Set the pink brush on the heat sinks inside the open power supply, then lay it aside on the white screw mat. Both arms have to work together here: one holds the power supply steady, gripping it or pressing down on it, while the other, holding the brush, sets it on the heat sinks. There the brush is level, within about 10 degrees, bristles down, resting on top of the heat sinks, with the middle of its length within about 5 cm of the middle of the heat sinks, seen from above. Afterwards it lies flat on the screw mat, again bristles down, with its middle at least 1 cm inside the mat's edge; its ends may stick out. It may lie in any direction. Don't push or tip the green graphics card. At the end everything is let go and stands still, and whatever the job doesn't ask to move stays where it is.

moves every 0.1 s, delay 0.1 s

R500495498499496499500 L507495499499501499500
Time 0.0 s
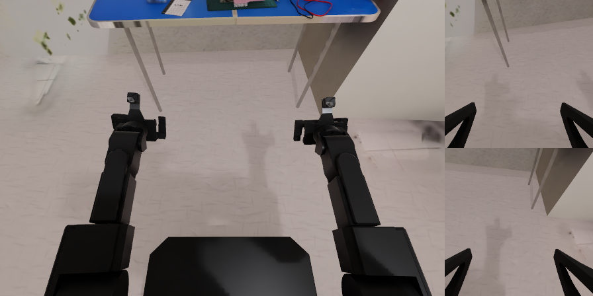C560 R574632350509553584599488497100e579608232 L437628351491552585599513503100e433608233

R497489496498492499500 L513491498497502498500
R501478495498488498492 L523481498497504497489
R500470495498484497492 L532476499497506496489
R500468493498482496490 L539469501498507494486
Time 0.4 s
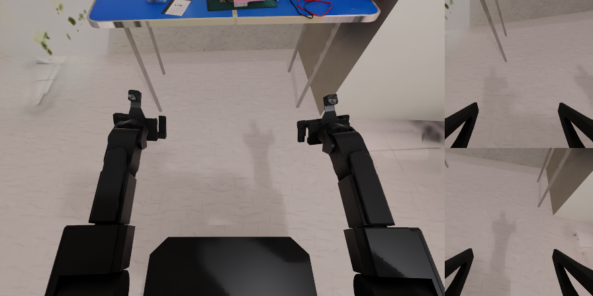C560 R573629348498558581599488511094e586606232 L441626349493558581599511500091e434608233

R499467493498482496495 L539466501498507494492
R498467493498482496492 L539464501498507495487
R497468493498482496494 L540466500497506495492
R498465496499482496491 L540466500498507494487
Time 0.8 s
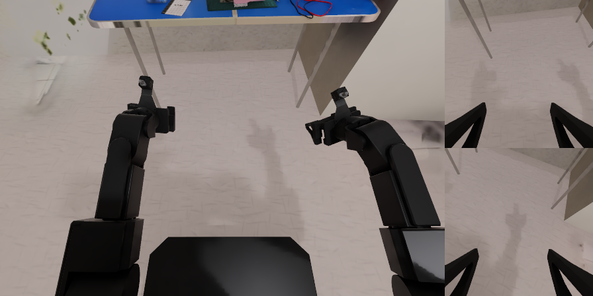C560 R573620342480566573592487537082e600599232 L454617347504565576600503492073e438608237

R498464496499481496494 L541465500498507493492
R498467495498481496492 L537466499497506495487
R498469495498482496495 L539466500497506494492
R498470495498482496491 L539466499497507494487
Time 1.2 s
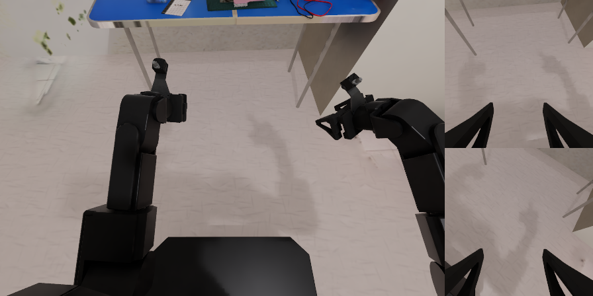C560 R572609339464571561578487561070e612591237 L469606346515570570599494484056e445608244

R498471494497482496494 L538467499497506494492e508494525
R501473494496483496491 L537467499497506494487e504492527
R501474495496483496494 L536468498497508497492
R503478495495483496491 L534468498497506496487
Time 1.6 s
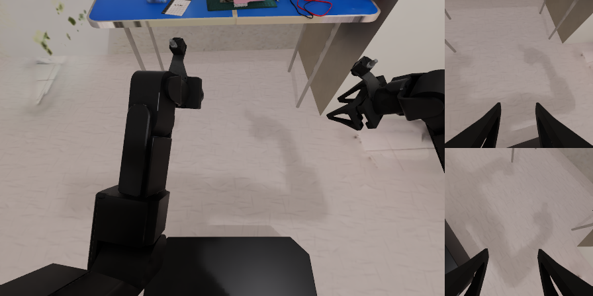C560 R570597334452575545558488581058e621580244 L483596345526574562596485477038e449605253

R503478495495483496495 L539468497497506494492
R504479495495484496492 L540468497497507493487e476478543
R503479495495484496494e522452523 L537469497496506494492e445462558
R503479495495484496491e520447523 L521472500499507505487
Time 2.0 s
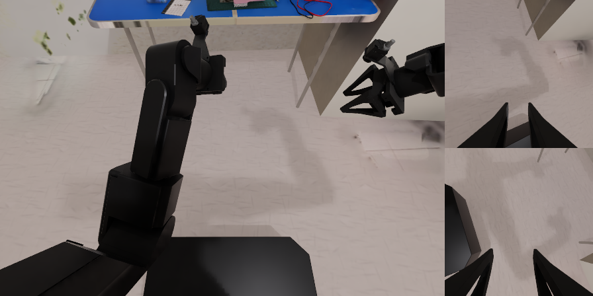C560 R569587330446580526534493594046e628566253 L500585343541574553591469473021e450600265

R508478493495483494494 L529471498498507499492
R505478495495484495491 L539472494497508497487
R501480495494484496495 L535474495496507497492e499462539
R501489499497491497500e503469515 L519482499499505499500e499475525
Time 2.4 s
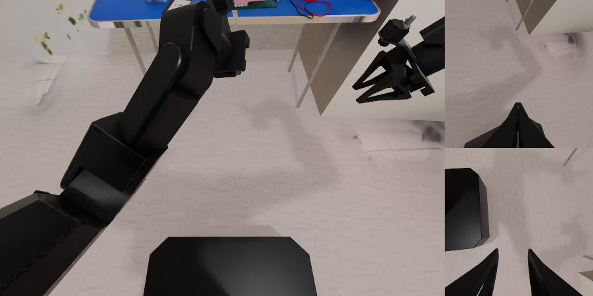C560 R570577326445584505507499600034e633550261 L512574341548576544587464467000e439585284

R505498504e504481505 L501493503502501502500
R508504501 L495506501
R502502501 L496506500
R500503501 L497506500
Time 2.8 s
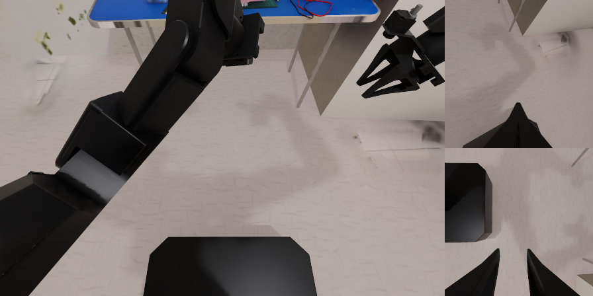C560 R571575326447585502503500600033e634543265 L515569342550574544586464464000e439578290

R500502501 L497506500
R501502501 L497505500
L498503500
L500502500
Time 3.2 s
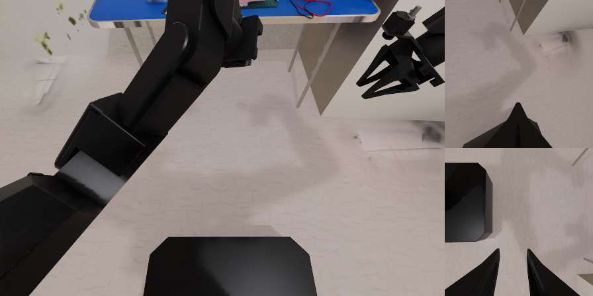C560 R571575326448585501503500600033e634543265 L514570342550575544586464464000e438579290

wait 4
B505500501
B510499502
B515498502
B519498503
B520497503
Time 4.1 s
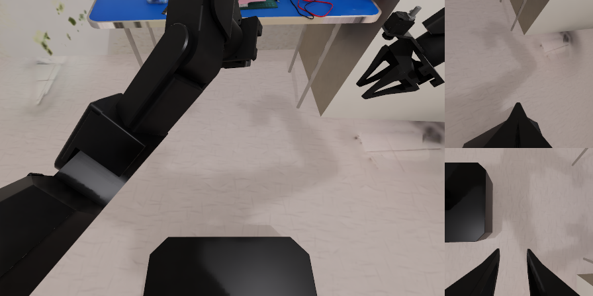C560 R571575326448585501503500600033e634543265 L514570342549575544586464465000e438579290

B520497503
B520497504
B520497504
B520497504
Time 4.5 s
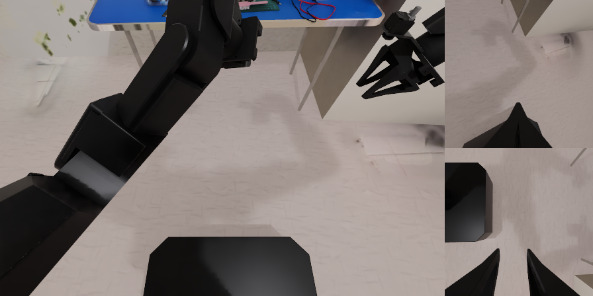C560 R571575326448585501503500600033e634543265 L514570342549575544586464465000e438579290

B521497504
B521497504
B521497503
B520497503
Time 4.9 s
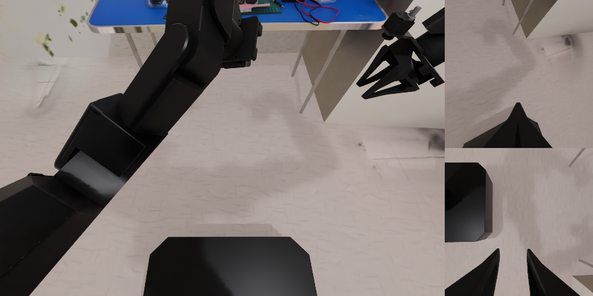C560 R571575326448585501503500600033e634543265 L514570342549575544586464465000e438579290

B520497503
B520497504
B520497504
B520497504
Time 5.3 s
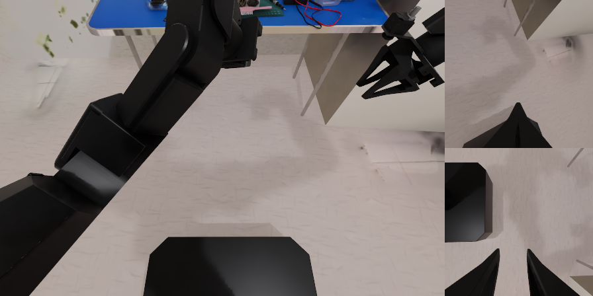C560 R571575326448585501503500600033e634543265 L514570342549575544586464465000e438579290

B520497504
B521497503
B521497503
B521497504
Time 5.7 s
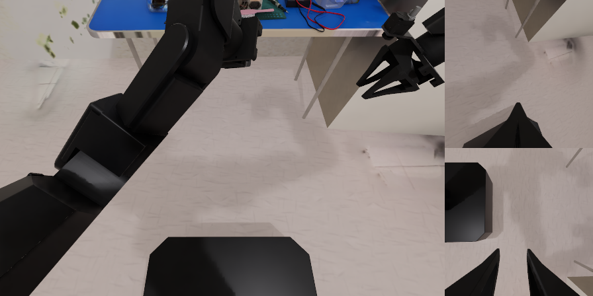C560 R571575326448585501503500600033e634543265 L514570342549575544586464465000e438579290

B520497504
B520497504
B520497504
B520497504
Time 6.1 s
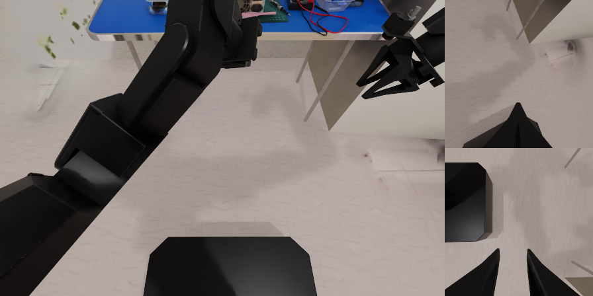C560 R571575326448585501503500600033e634543265 L514570342549575544586464465000e438579290

B520497503
B520497503
B521497503
B521497504
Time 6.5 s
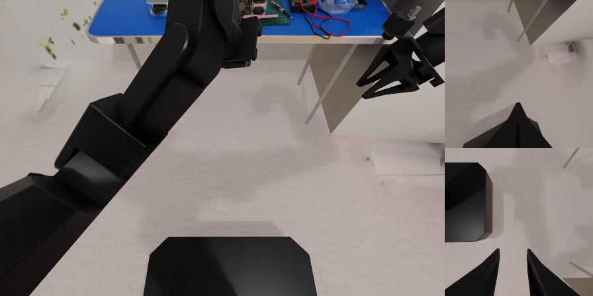C560 R571575326448585501503500600033e634543265 L514570342549575544586464465000e438579290

B521497504
B520497504
B520497504
B520497503
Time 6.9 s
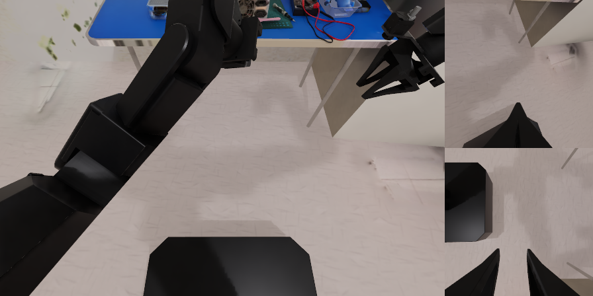C560 R571575326448585501503500600033e634543265 L514570342549575544586464465000e438579290

B520497503
B520497504
B520497504
B520497504
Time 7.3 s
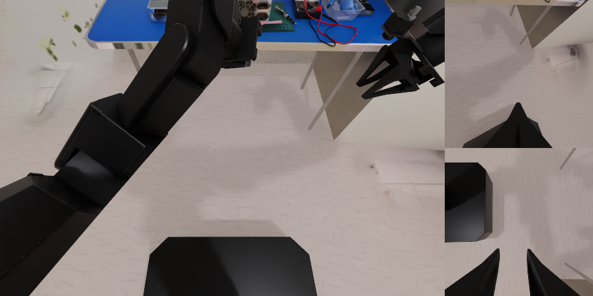C560 R571575326448585501503500600033e634543265 L514570342549575544586464465000e438579290

B521497504
B521497504
B521497503
B520497503
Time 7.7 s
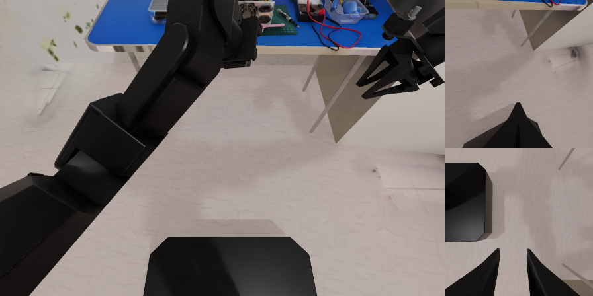C560 R571575326448585501503500600033e634543265 L514570342549575544586464465000e438579290

B520497503
B520497504
B520497504
B520497504
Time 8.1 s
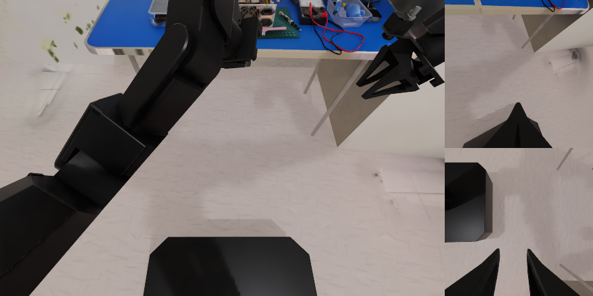C560 R571575326448585501503500600033e634543265 L514570342549575544586464465000e438579290

B520497504
B520497503
B521497503
B521497504
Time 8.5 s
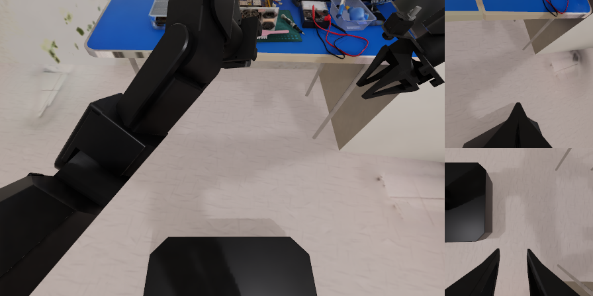C560 R571575326448585501503500600033e634543265 L514570342549575544586464465000e438579290

B521497504
B521497504
B520497504
B520497503
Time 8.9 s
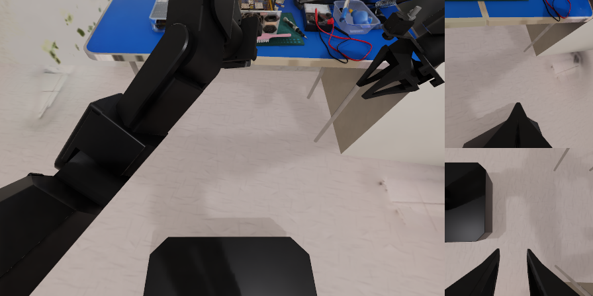C560 R571575326448585501503500600033e634543265 L514570342549575544586464465000e438579290

B520497503
B520497503
B520497504
B520497504
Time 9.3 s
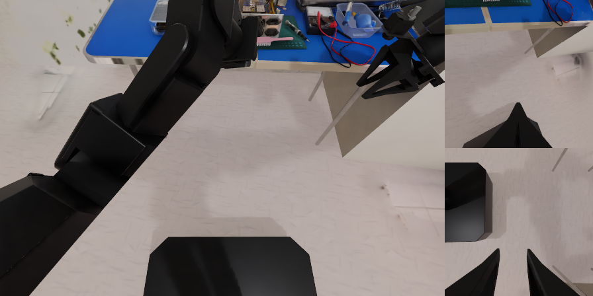C560 R571575326448585501503500600033e634543265 L514570342549575544586464465000e438579290

B520497504
B520497504
B520497504
B521497503
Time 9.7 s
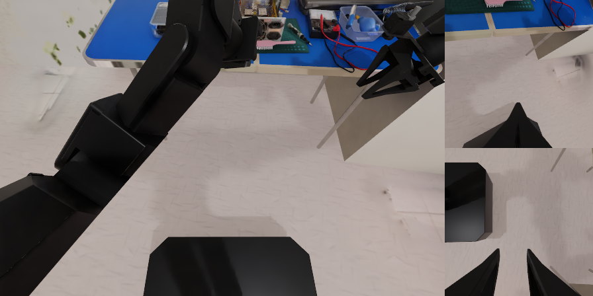C560 R571575326448585501503500600033e634543265 L514570342549575544586464465000e438579290

B521497503
B521497504
B520497504
B520497504
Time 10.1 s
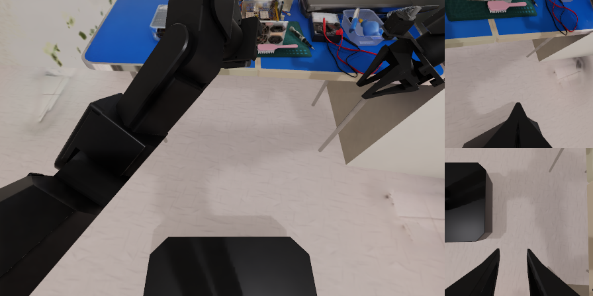C560 R571575326448585501503500600033e634543265 L514570342549575544586464465000e438579290

B520497504
B520497504
B520497503
B520496503
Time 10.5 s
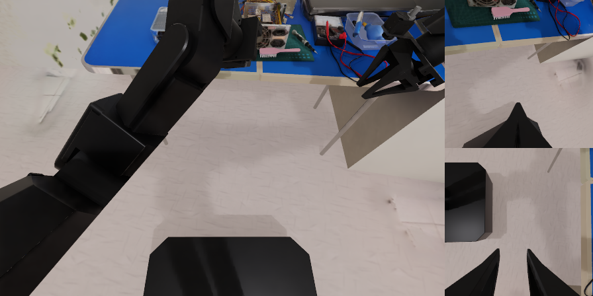C560 R571575326448585501503500600033e634543265 L514570342549575544586464465000e438579290

B520496504
B520496504
B521497504
B521497504
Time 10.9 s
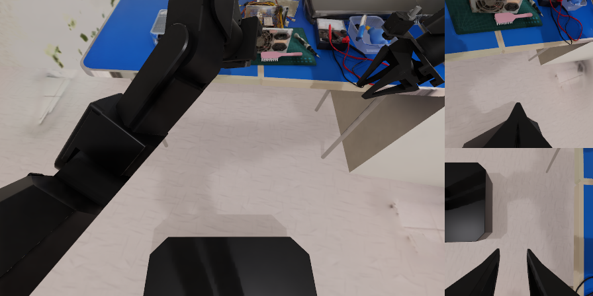C560 R571575326448585501503500600033e634543265 L514570342549575544586464465000e438579290

B521497503
B521497503
B520497504
B520497504
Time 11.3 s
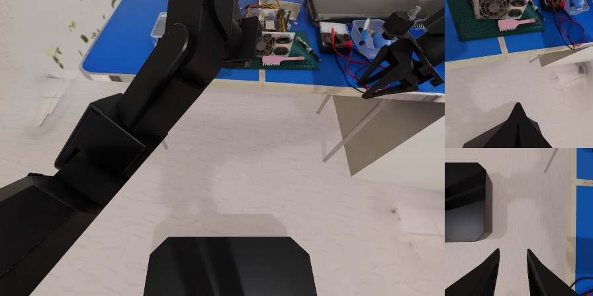C560 R571575326448585501503500600033e634543265 L514570342549575544586464465000e438579290

B520497504
B520497504
B520498504
B520498503
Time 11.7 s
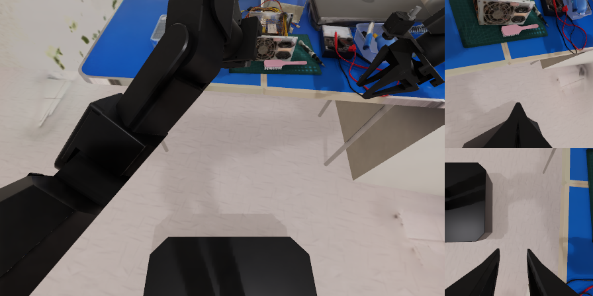C560 R571575326448585501503500600033e634543265 L514570342549575544586464465000e438579290

B520498503
B520498503
B521498504
B521498504
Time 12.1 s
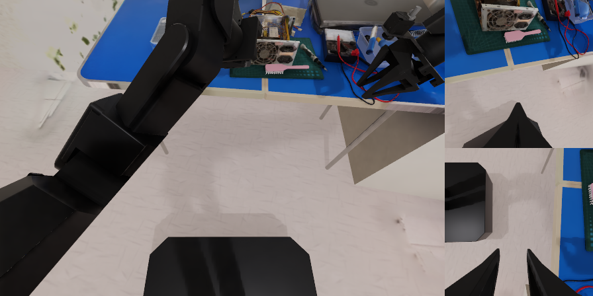C560 R571575326448585501503500600033e634543265 L514570342549575544586464465000e438579290

B521498504
B521498504
B520498503
B520498503
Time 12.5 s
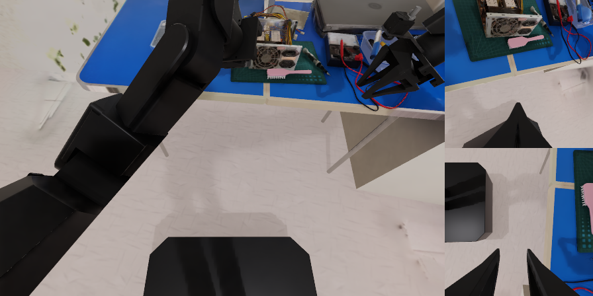C560 R571575326448585501503500600033e634543265 L514570342549575544586464465000e438579290

B520498504
B520498504
B521499504
B521499504
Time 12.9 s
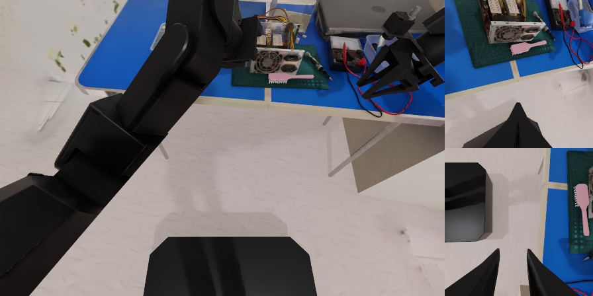C560 R571575326448585501503500600033e634543265 L514570342549575544586464465000e438579290

B521499503
B521498503
B520498504
B520498504
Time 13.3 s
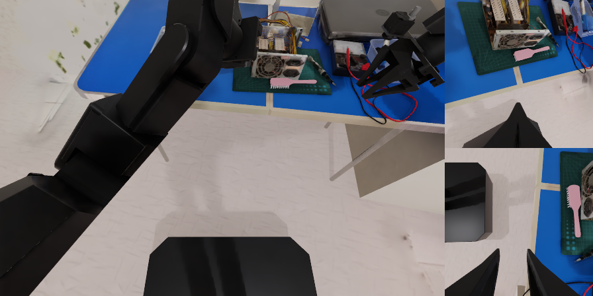C560 R571575326448585501503500600033e634543265 L514570342549575544586464465000e438579290

B520498504
B520498503
B521498503
B521499503
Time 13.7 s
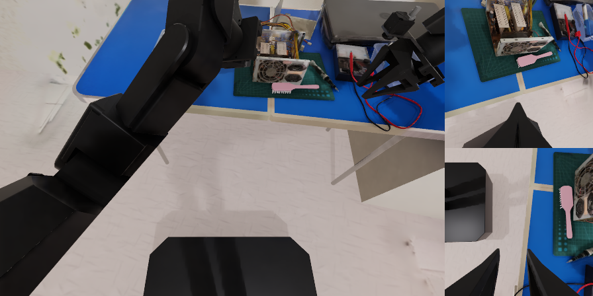C560 R571575326448585501503500600033e634543265 L514570342549575544586464465000e438579290

B521499504
B521499504
B520498504
B520498504
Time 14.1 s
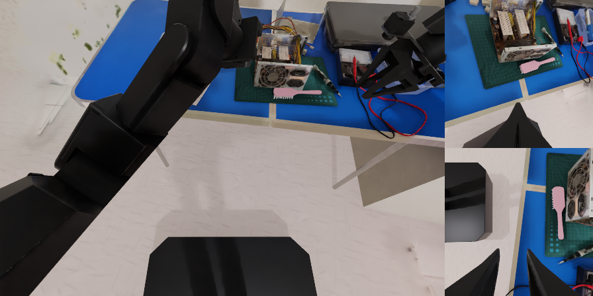C560 R571575326448585501503500600033e634543265 L514570342549575544586464465000e438579290

B520498504
B520498504
B521498503
B521499503
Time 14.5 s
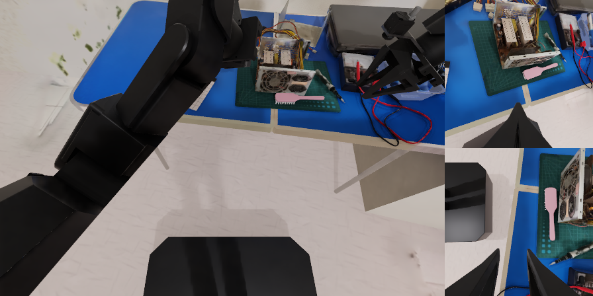C560 R571575326448585501503500600033e634543265 L514570342549575544586464465000e438579290

B521499504
B521499504
B520498504
B520498504
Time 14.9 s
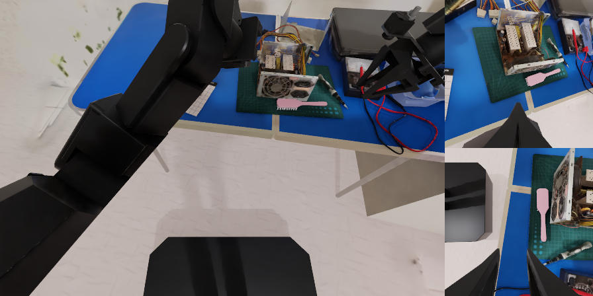C560 R571575326448585501503500600033e634543265 L514570342549575544586464465000e438579290

B520498503
B520498503
B521498504
B521498504
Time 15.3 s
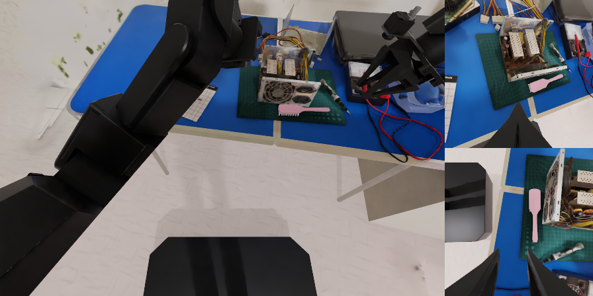C560 R571575326448585501503500600033e634543265 L514570342549575544586464465000e438579290

B521498504
B516499503
B511500501
B506500501
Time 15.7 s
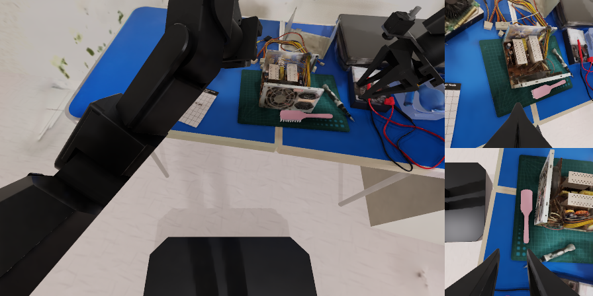C560 R571575326448585501503500600033e634543264 L514570342549575544586464465000e438579290

hold
hold
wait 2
R496511502499501496500 L507506501496501500500
R493522504499501493500 L515512502491502499500
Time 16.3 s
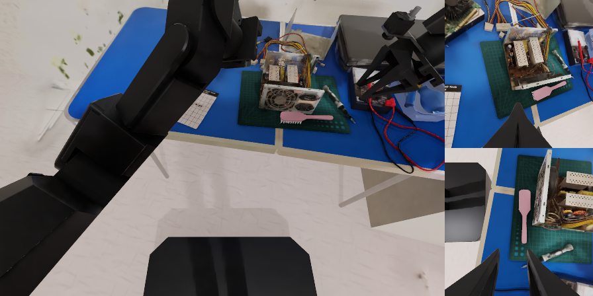C560 R571576327449586502504500600033e634543265 L514571342549576543586464465000e439578290

R486532503499499493500 L524517503487502499500e512489513
R484534502498499494500e492503512 L526515504488502499500e511485516
R487532499497500495500e495498510 L518511507492501501500
R496527498498500495500 L515510505492500500500
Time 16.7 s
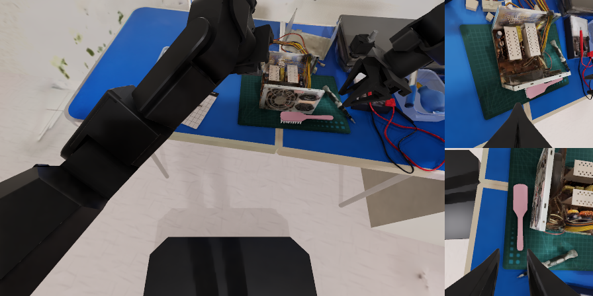C560 R567587328457590502504500600033e631546269 L522577342551581529585458469000e442575294

R496514504 L515509502493501499500e506488510
R495514502e497502504 L512506503495501499500e500484512
R495514501e497501504 L505503506498500502500
R500515498 L502505505497499501500
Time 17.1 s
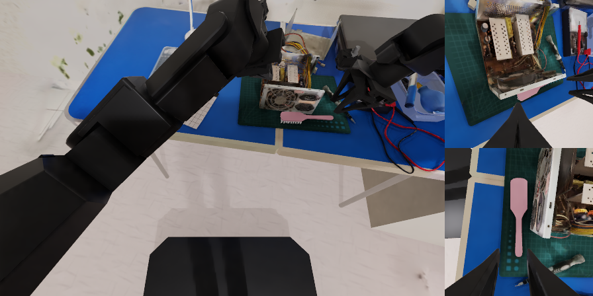C560 R566592329459591503505499600033e630546270 L528580342553582521583453471000e445572297

R499511501 L504506502497500501500
R497511501 L505504501497501500500e496484510
R495510501 L508502500497501499500e495480512
R496511499 L500500507500499503500
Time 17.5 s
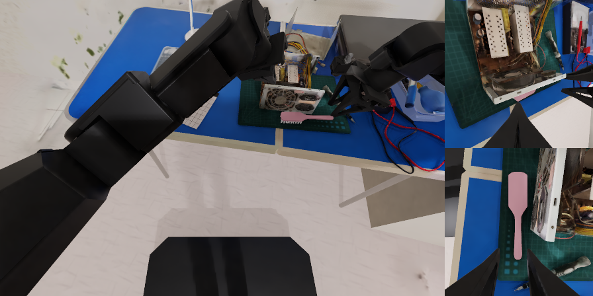C560 R566595330460592503505499600033e630546271 L531582342555582515582450473000e445570298

R498510499 L497503506
R498506499 L498504503
R498504499 Le496493504
R498503499 Le496493504
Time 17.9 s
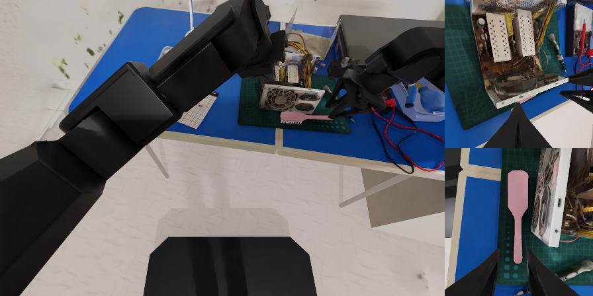C560 R566597330460592503505499600033e629547271 L531583343554583514583451474000e445566300

R498503499 L496498503
R498504499 L496498504
R498504499 L499498501
R499503499
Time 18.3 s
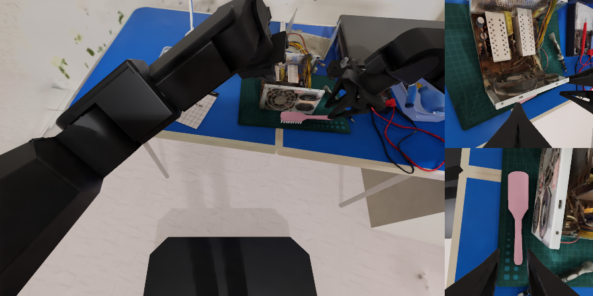C560 R565598330460592503505500600033e629548271 L531583343553584515584452474000e444565301

R500501500
hold
hold
hold
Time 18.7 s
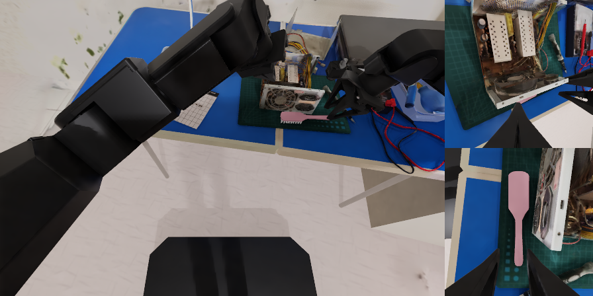C560 R565598330460592502506500600033e629548271 L531583344553584515584452474000e444565301

hold
R498509500 L500508501
R496516500 L500514501500501500500
R494516498 L500516499
R497513499 L498518498e494500499
R500509501 L498519496e493500499
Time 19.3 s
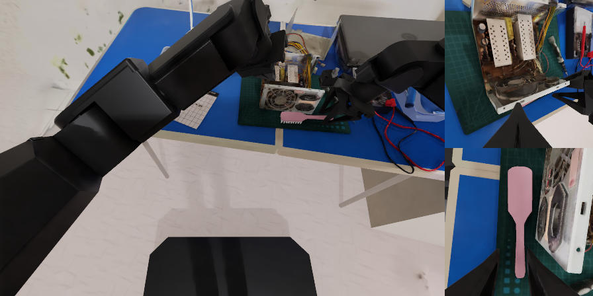C560 R564603330460592502505500600033e627551271 L531584344554583516583451473000e444565301

R501506500 L495514499
R500505499 L498510500
R499505500 L497513499
R499505500 L497513499
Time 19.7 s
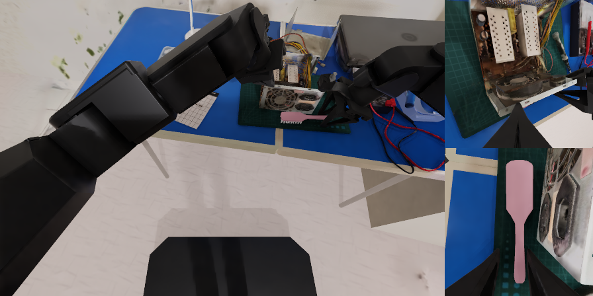C560 R564606330460592503506500600033e627553271 L531587344554583516583451473000e442565301

R499504500 L496516498
R500502500 L496519497e494504497
L495521496e494504497
R500501500500500499468 L494520495497500503500
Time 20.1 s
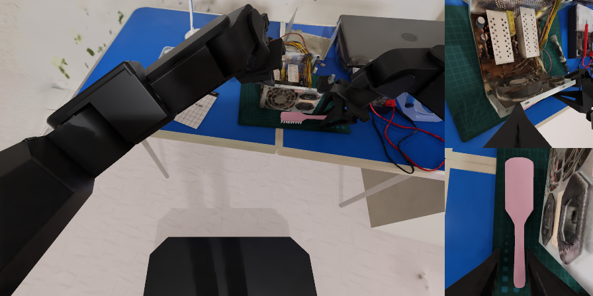C560 R564607330460592503506500600033e626554271 L531587345555582517582450472000e441564301

R500501500500500499468 L494520496497500503500
R499500499500499500482 L494520496497500503500
R499500499500499500490 L494520496496500503500
R500501500500500500490 L494520496496499503500
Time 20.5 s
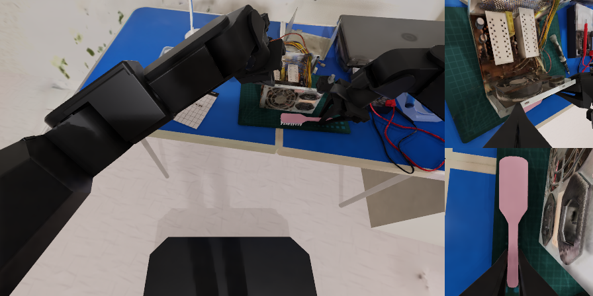C560 R564607330460592503506500600011e626554271 L531587345555581517582451471000e441564301

R500501500500500500490 L494520496496499503500
L494520496496499503500
L494520496496499503500
L494520496496499503500
L494520496496499503500
L494520496496499503500
L494520496496499503500
L494520496496499503500
L494520496496499503500
R500486499 L494520496496499503500
R499472499 L495520496496499503500
R498455498 L494520496496499503500
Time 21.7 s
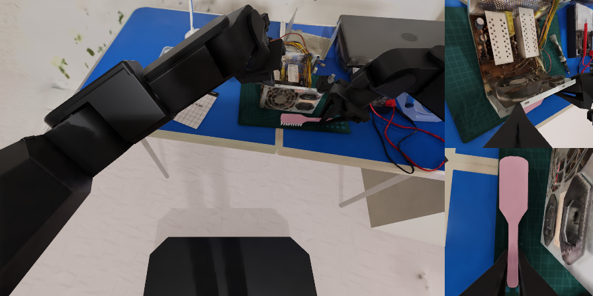C560 R563606329460591500506502600011e627552271 L531587345555581517582451471000e441564301

R500438500503498500490 L494520496496499503500
R501434500504498499490 L494520496496499503500
R499438498503498499490 L494520496496499503500
R497457510502499500490e502461512 L494520496496499503500
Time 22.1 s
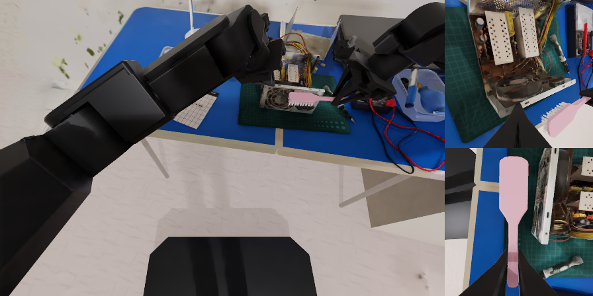C560 R563585330460591500507503600011e629542273 L531587345555581517582451471000e441564301

R497474525502500500490e493467520 L494520496496499503500
R503486531500503498490 L494520496496499503500
R500493536499505500490 L494520496496499503500
R497497537500504501490 L494520496496499503500
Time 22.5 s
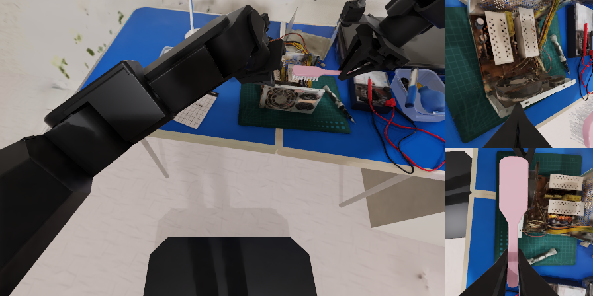C560 R563576339460592503508501600011e627531279 L531587345555581517582451471000e441564301

R498498540500504501490e479484526 L494520496496499503500
R502497527500504500490e487481516 L494520496496499503500
R505504525501504498490 L494520496496499503500
R499514527501503500490 L494520496496499503500
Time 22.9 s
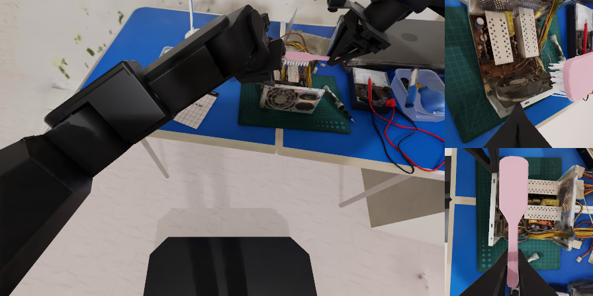C560 R562576351460592504512501599011e620528288 L531587345555581517582451471000e441564301

R495516530499504501490 L494520496496499503500
R494508519 L494520496496499503500
R499511509 L494520496496499503500
R502515504 L495520496496499503500
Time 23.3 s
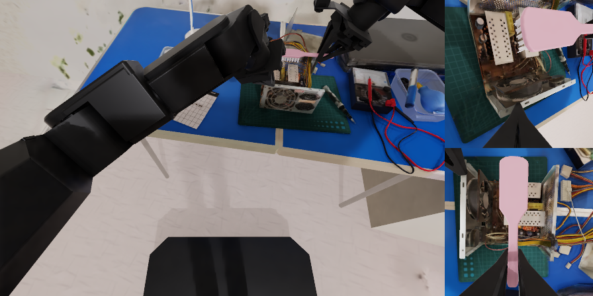C560 R559581359461592506514500599011e613530294 L531587345555581517582451471000e441564301

R500517503 L494520496496499503500
R496513502 L494520496496499503500
R495508503 L494520496496499503500
R497506502 L494520496496499503500
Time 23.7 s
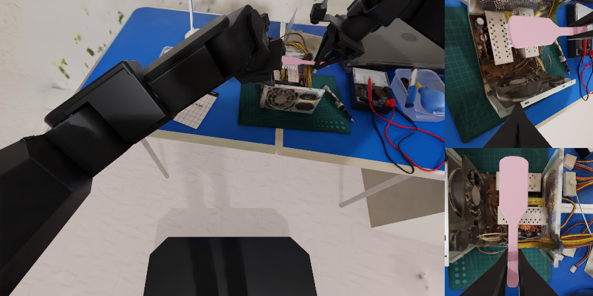C560 R560587360461592506515500599011e612533294 L531587345555581517582451471000e441564301

R499506502 L494520496496499503500
R498506502 L494520496496499503500
R497505502 L494520496496499503500
R497505501 L494520496496499503500
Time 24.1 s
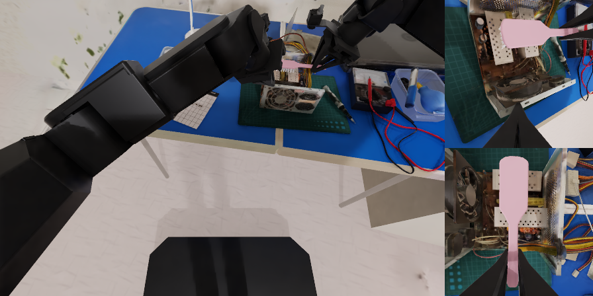C560 R559590361461592506515500599011e611535295 L531587345555581517582451471000e441564301

R498503501 L494520496496499503500
L494520496496499503500
L494520496496499503500
R500498501 L494520496496499503500
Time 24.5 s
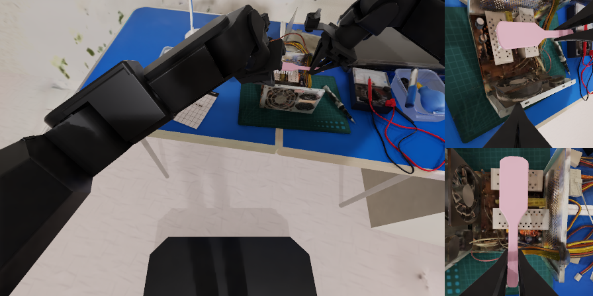C560 R559592361461592506515500599011e610536295 L531587345555581517582451471000e441564301

L494520496496499503500
L494520496496499503500
L494520496496499503500
L494520496496499503500
L494520496496499503500
R500503500 L494520496496499503500
R500506500 L494520496496499503500
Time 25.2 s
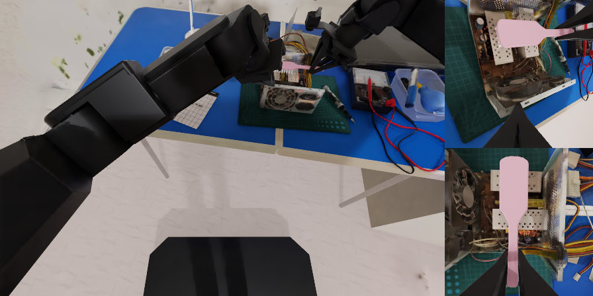C560 R559591361460592506515500599011e610536295 L531587345555581517582451471000e441564301

R501507500 L494520496496499503500
R499507499 L494520496496499503500
R498506500 L494520496496499503500
R499508500 L494520496496499503500
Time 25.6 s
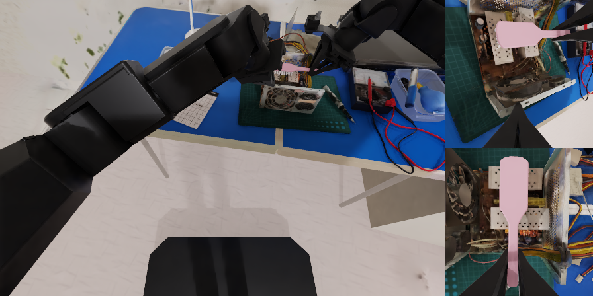C560 R559593361460592506515500599011e610537295 L531587345555581517582451471000e441564301

R499508500 L494520496496499503500
R499508500 L494520496496499503500
R500509499 L494520496496499503500
R501511498 L495520496496499503500
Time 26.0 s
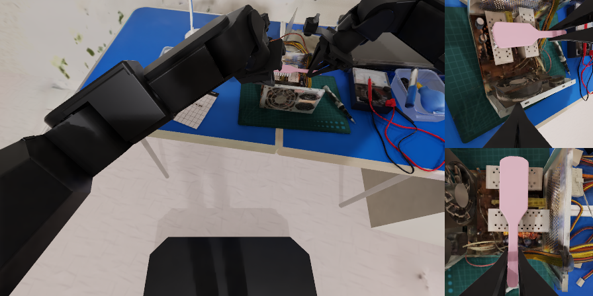C560 R558595362459591507515499599011e610538295 L531587345555581517582451471000e441564301

R500500500500500500490 L494520496496499503500
R500500500 L494520496496499503500
L494520496496499503500
L494520496496499503500
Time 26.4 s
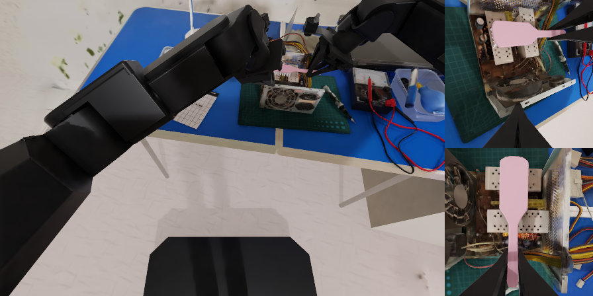C560 R558595362459591507515499599011e610538295 L531587345555581517582451471000e441564301

R500502500 L494520496496499503500
R500503500 L494520496496499503500
R500503500 L494520496496499503500
R501503500 L494520496496499503500
R501503500 L494520496496499503500
R501503500 L494520496496499503500
R500502500 L494520496496499503500
R500502499 L494520496496499503500
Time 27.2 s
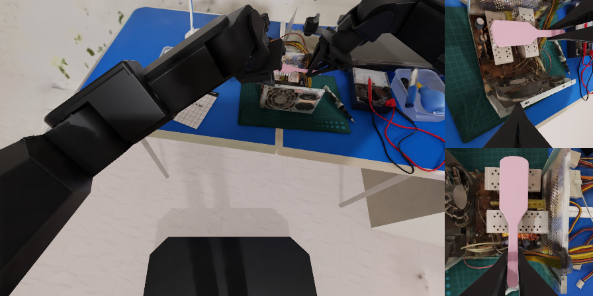C560 R558595362458591507515499599011e610538295 L531587345555581517582451471000e441564301

R500502499 L494520496496499503500
L494520496496499503500
L494520496496499503500
L494520496496499503500
L494520496496499503500
L494520496496499503500
L496507497497499502500
L497494498498500502500
L491482503500499501500
L487471509502498499500
L488472509502498498500
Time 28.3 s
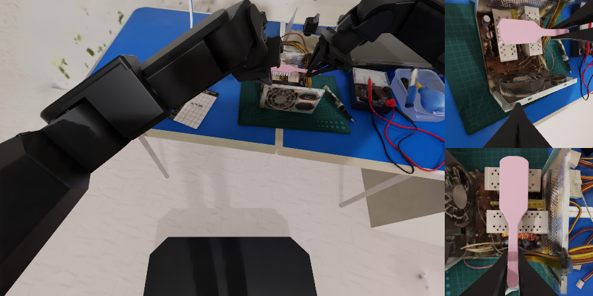C560 R558595362458591507515499599011e609538295 L528585345553583516584452474000e440562302

R497492498 L482480512502495498500
R493483497 L474490513500493498500
R490476496 L467493516500492499500
R479475493 L467493516500492499500e476492497
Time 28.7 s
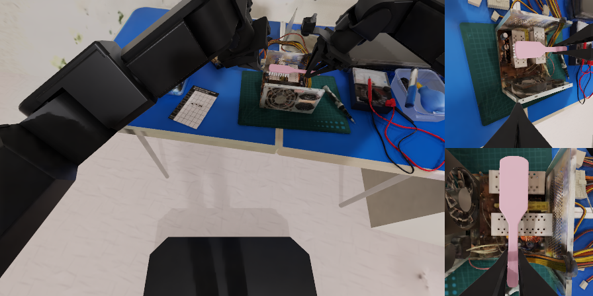C560 R556594360460591505516502599011e609538295 L520579350552583521585452479000e434558302

R472478491503500501490 L471492514501493499500e478491497
R464479487503499502490 L469490517502493500500
R473484489502497502490 L482495509501496499500
R474486489502497502490 L481495509500495499500
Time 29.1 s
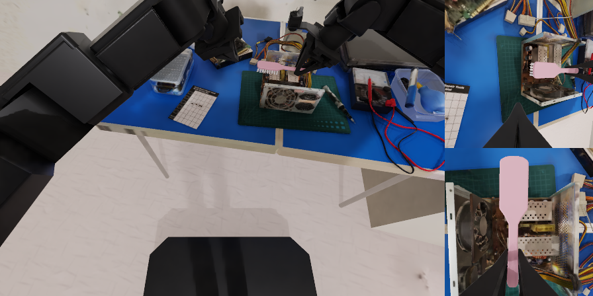C560 R547589357460592507518500598011e610538294 L508577355550583526587452487000e426555301

R469486489 L476495510500494499500
R460485483501498502490 L467494513501492499500
R468489486501497502490 L476495510500494499500
R466491485501496503490 L479496507500495498500
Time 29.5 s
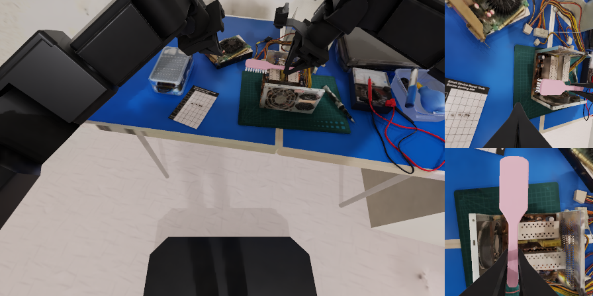C560 R538586354461592509520499598011e609538295 L498576359547583530588452494000e420554299

R466490486 L476496508500494498500
R459489482500498502490 L467497510500493499500
R467490485500497502490 L475499507500495499500
R468490485501497502490e491492508 L477500505500495499500
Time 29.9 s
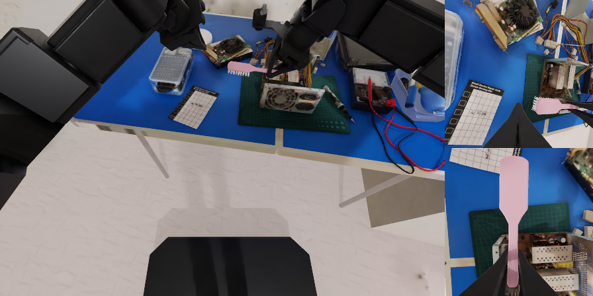C560 R527585350461592509521499598011e606540297 L488575362545583534588452501000e415553297

R468490486e490491509 L474500505500494499500e485498492
R462487482501498501490 L466500507500492499500
R468481488502497503490 L474500506500494500500
R469485488502497503490 L478500505500495499500
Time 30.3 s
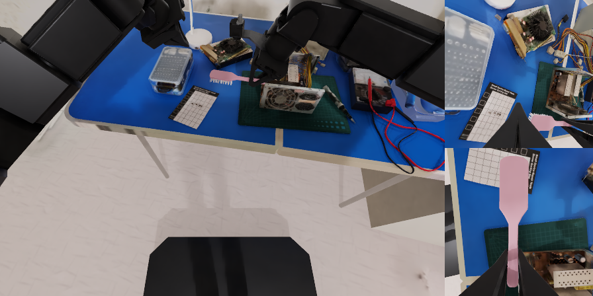C560 R515586344462592507522501597011e601541300 L477574365542582538587452507000e409552294

R468491489e484493510 L474500506500494499500
R461495484502498501490e478494513 L464500507500492499500
R471493487502497500490 L474503505499494499500
R477500492503498501490 L489506501498497499500
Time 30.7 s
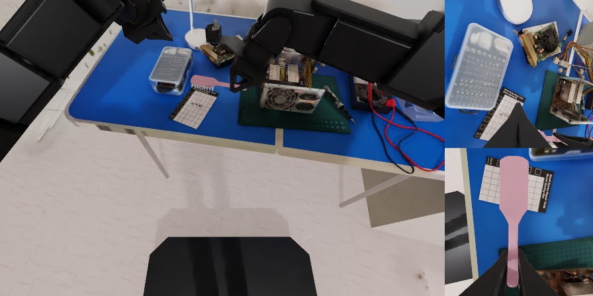C560 R504587339462592507523502597011e595542303 L467572367539582542587452513000e405551291

R479511495 L501507499
R476521490 L502506499
R480515489 L502506498
R486518493499500501490 L501506498
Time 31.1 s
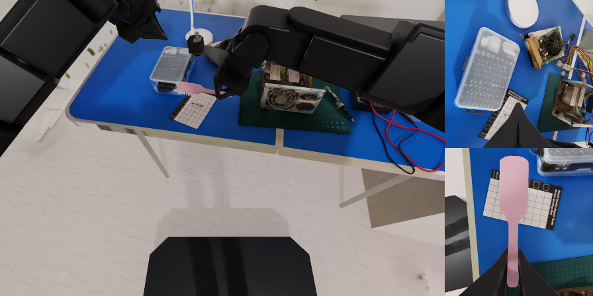C560 R496592336461592510522499597011e589544305 L465572368538582542586452515000e404550290

R491517500 L501505499
R492521498 L501502500
R491520498
R495508503 L502500500
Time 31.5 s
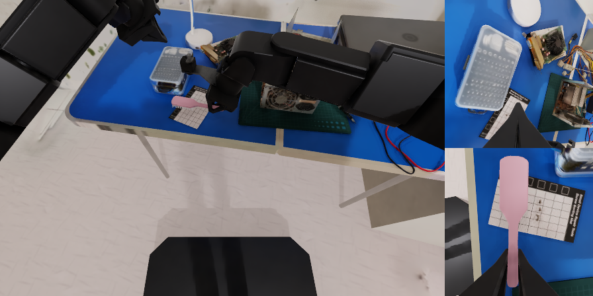C560 R492600333461592509522500597011e586549304 L465573367539582542586452516000e404551290

R498505505500502500490 L502501500
R498506505 L502501500
R497509503
R497508502
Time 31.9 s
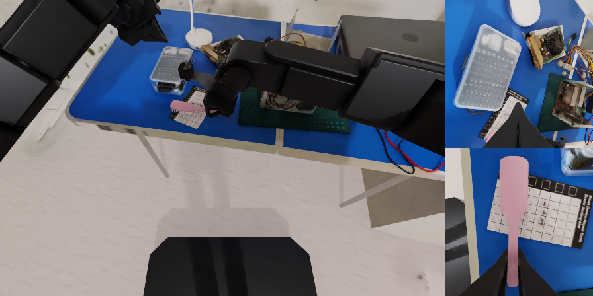C560 R491603333461592509523500597011e584551304 L466573367539582542586451516000e404551290

R498505504
R499504505
R499506504
R499507504
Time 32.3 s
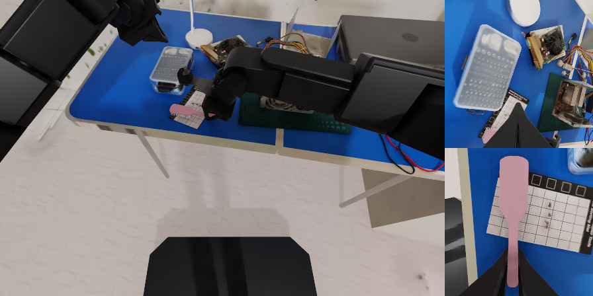C560 R490606333461592509523500597011e583552304 L466573367539582542586451516000e404551290

R500504504
R500501505
R500501505
R501501505
R501501505
R501501505
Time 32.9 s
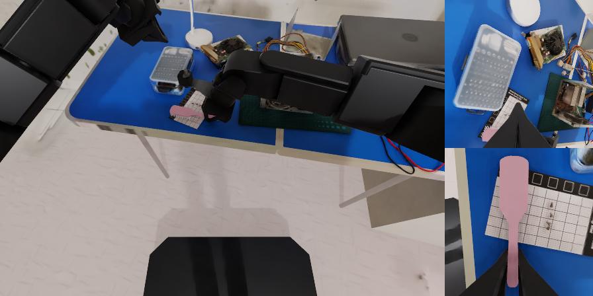C560 R490607333461591509524500597011e583553304 L466573367539582542586451516000e404551290

R501501504
R501501503
R501501503
R501501503500501499522
R501501503500501499522
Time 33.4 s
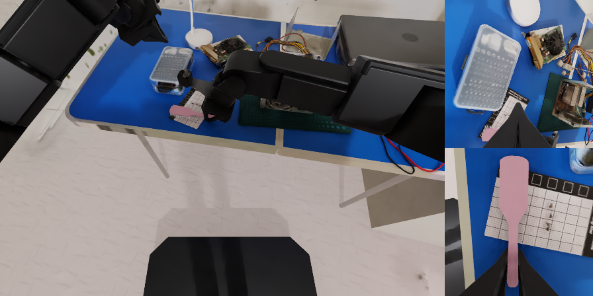C560 R490607333460591509524500597013e582553304 L466573367539582542586451516000e404551290

R500500503500501500518
R500497502
R500497501
R500497501
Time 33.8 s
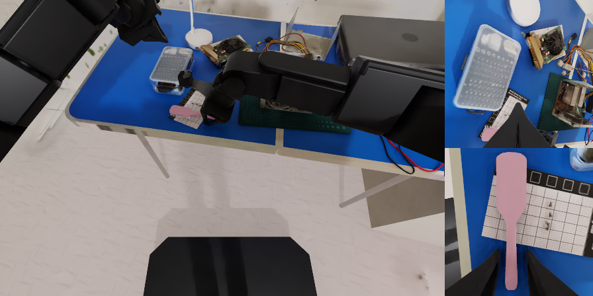C560 R490608334461592510524500597031e582553304 L466573367539582542586451516000e404551290

hold
R500489500
R500479500
R499462494501499501519
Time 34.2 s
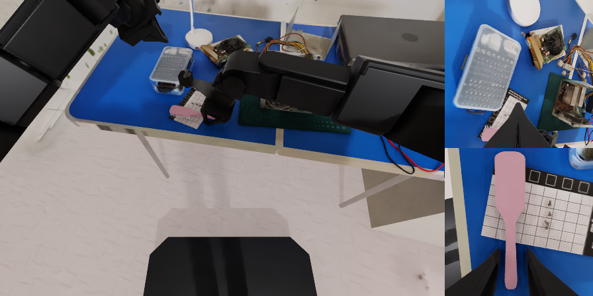C560 R490608333462592509525501597032e582552304 L466573367539582542586451516000e404551290

R496444490502498502519
R496442479503498503521
R499450472503498502512
R499472475501496502506
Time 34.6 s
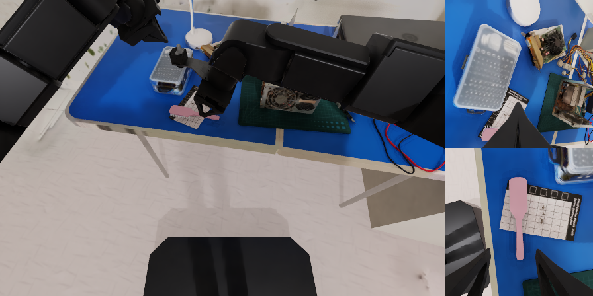C560 R490591329463592510527501596057e584548305 L466573367539582542586451516000e404551290

R498485488501497503500
R501493498
R501495498e503494501
R501495498
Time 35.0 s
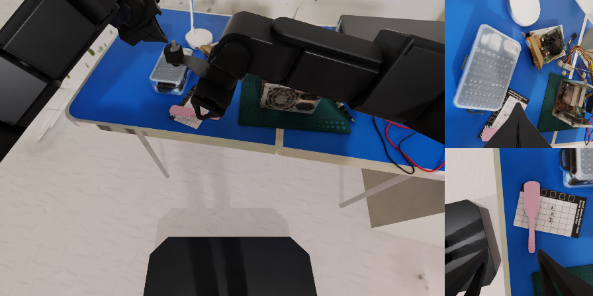C560 R489587325461592509525501597060e585546305 L466573367539582542586451516000e404551290

R503496498
R501498498
hold
hold
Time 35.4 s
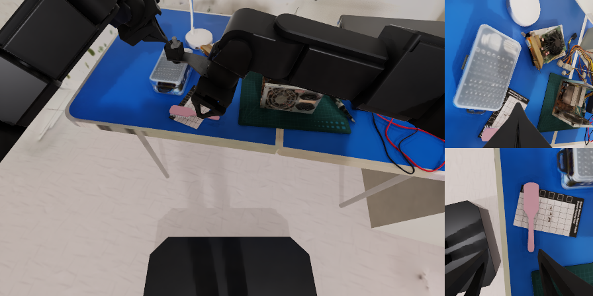C560 R489586325461592509525501597060e586545306 L466573367539582542586451516000e404551290

hold
hold
hold
hold
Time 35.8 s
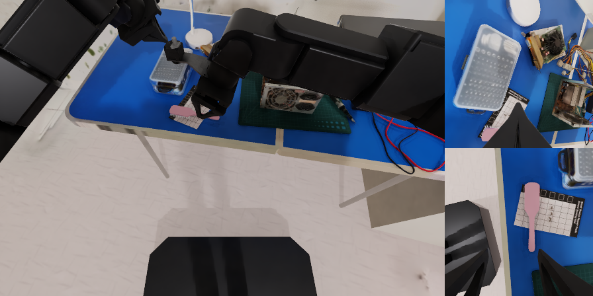C560 R489586325461592509524501597060e586545306 L466573367539582542586451516000e404551290

hold
hold
hold
hold
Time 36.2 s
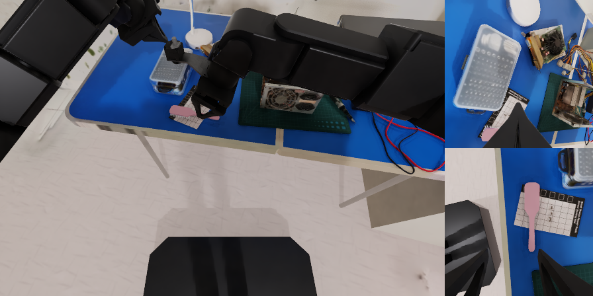C560 R489586325461592509524501597060e586545306 L466573367539582542586451516000e404551290

hold
hold
hold
hold
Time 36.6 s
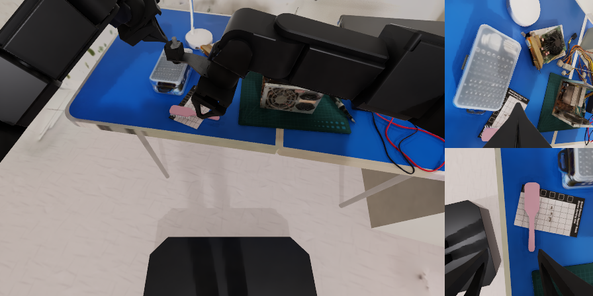C560 R489586325461592509524501597060e586545306 L466573367539582542586451516000e404551290

done
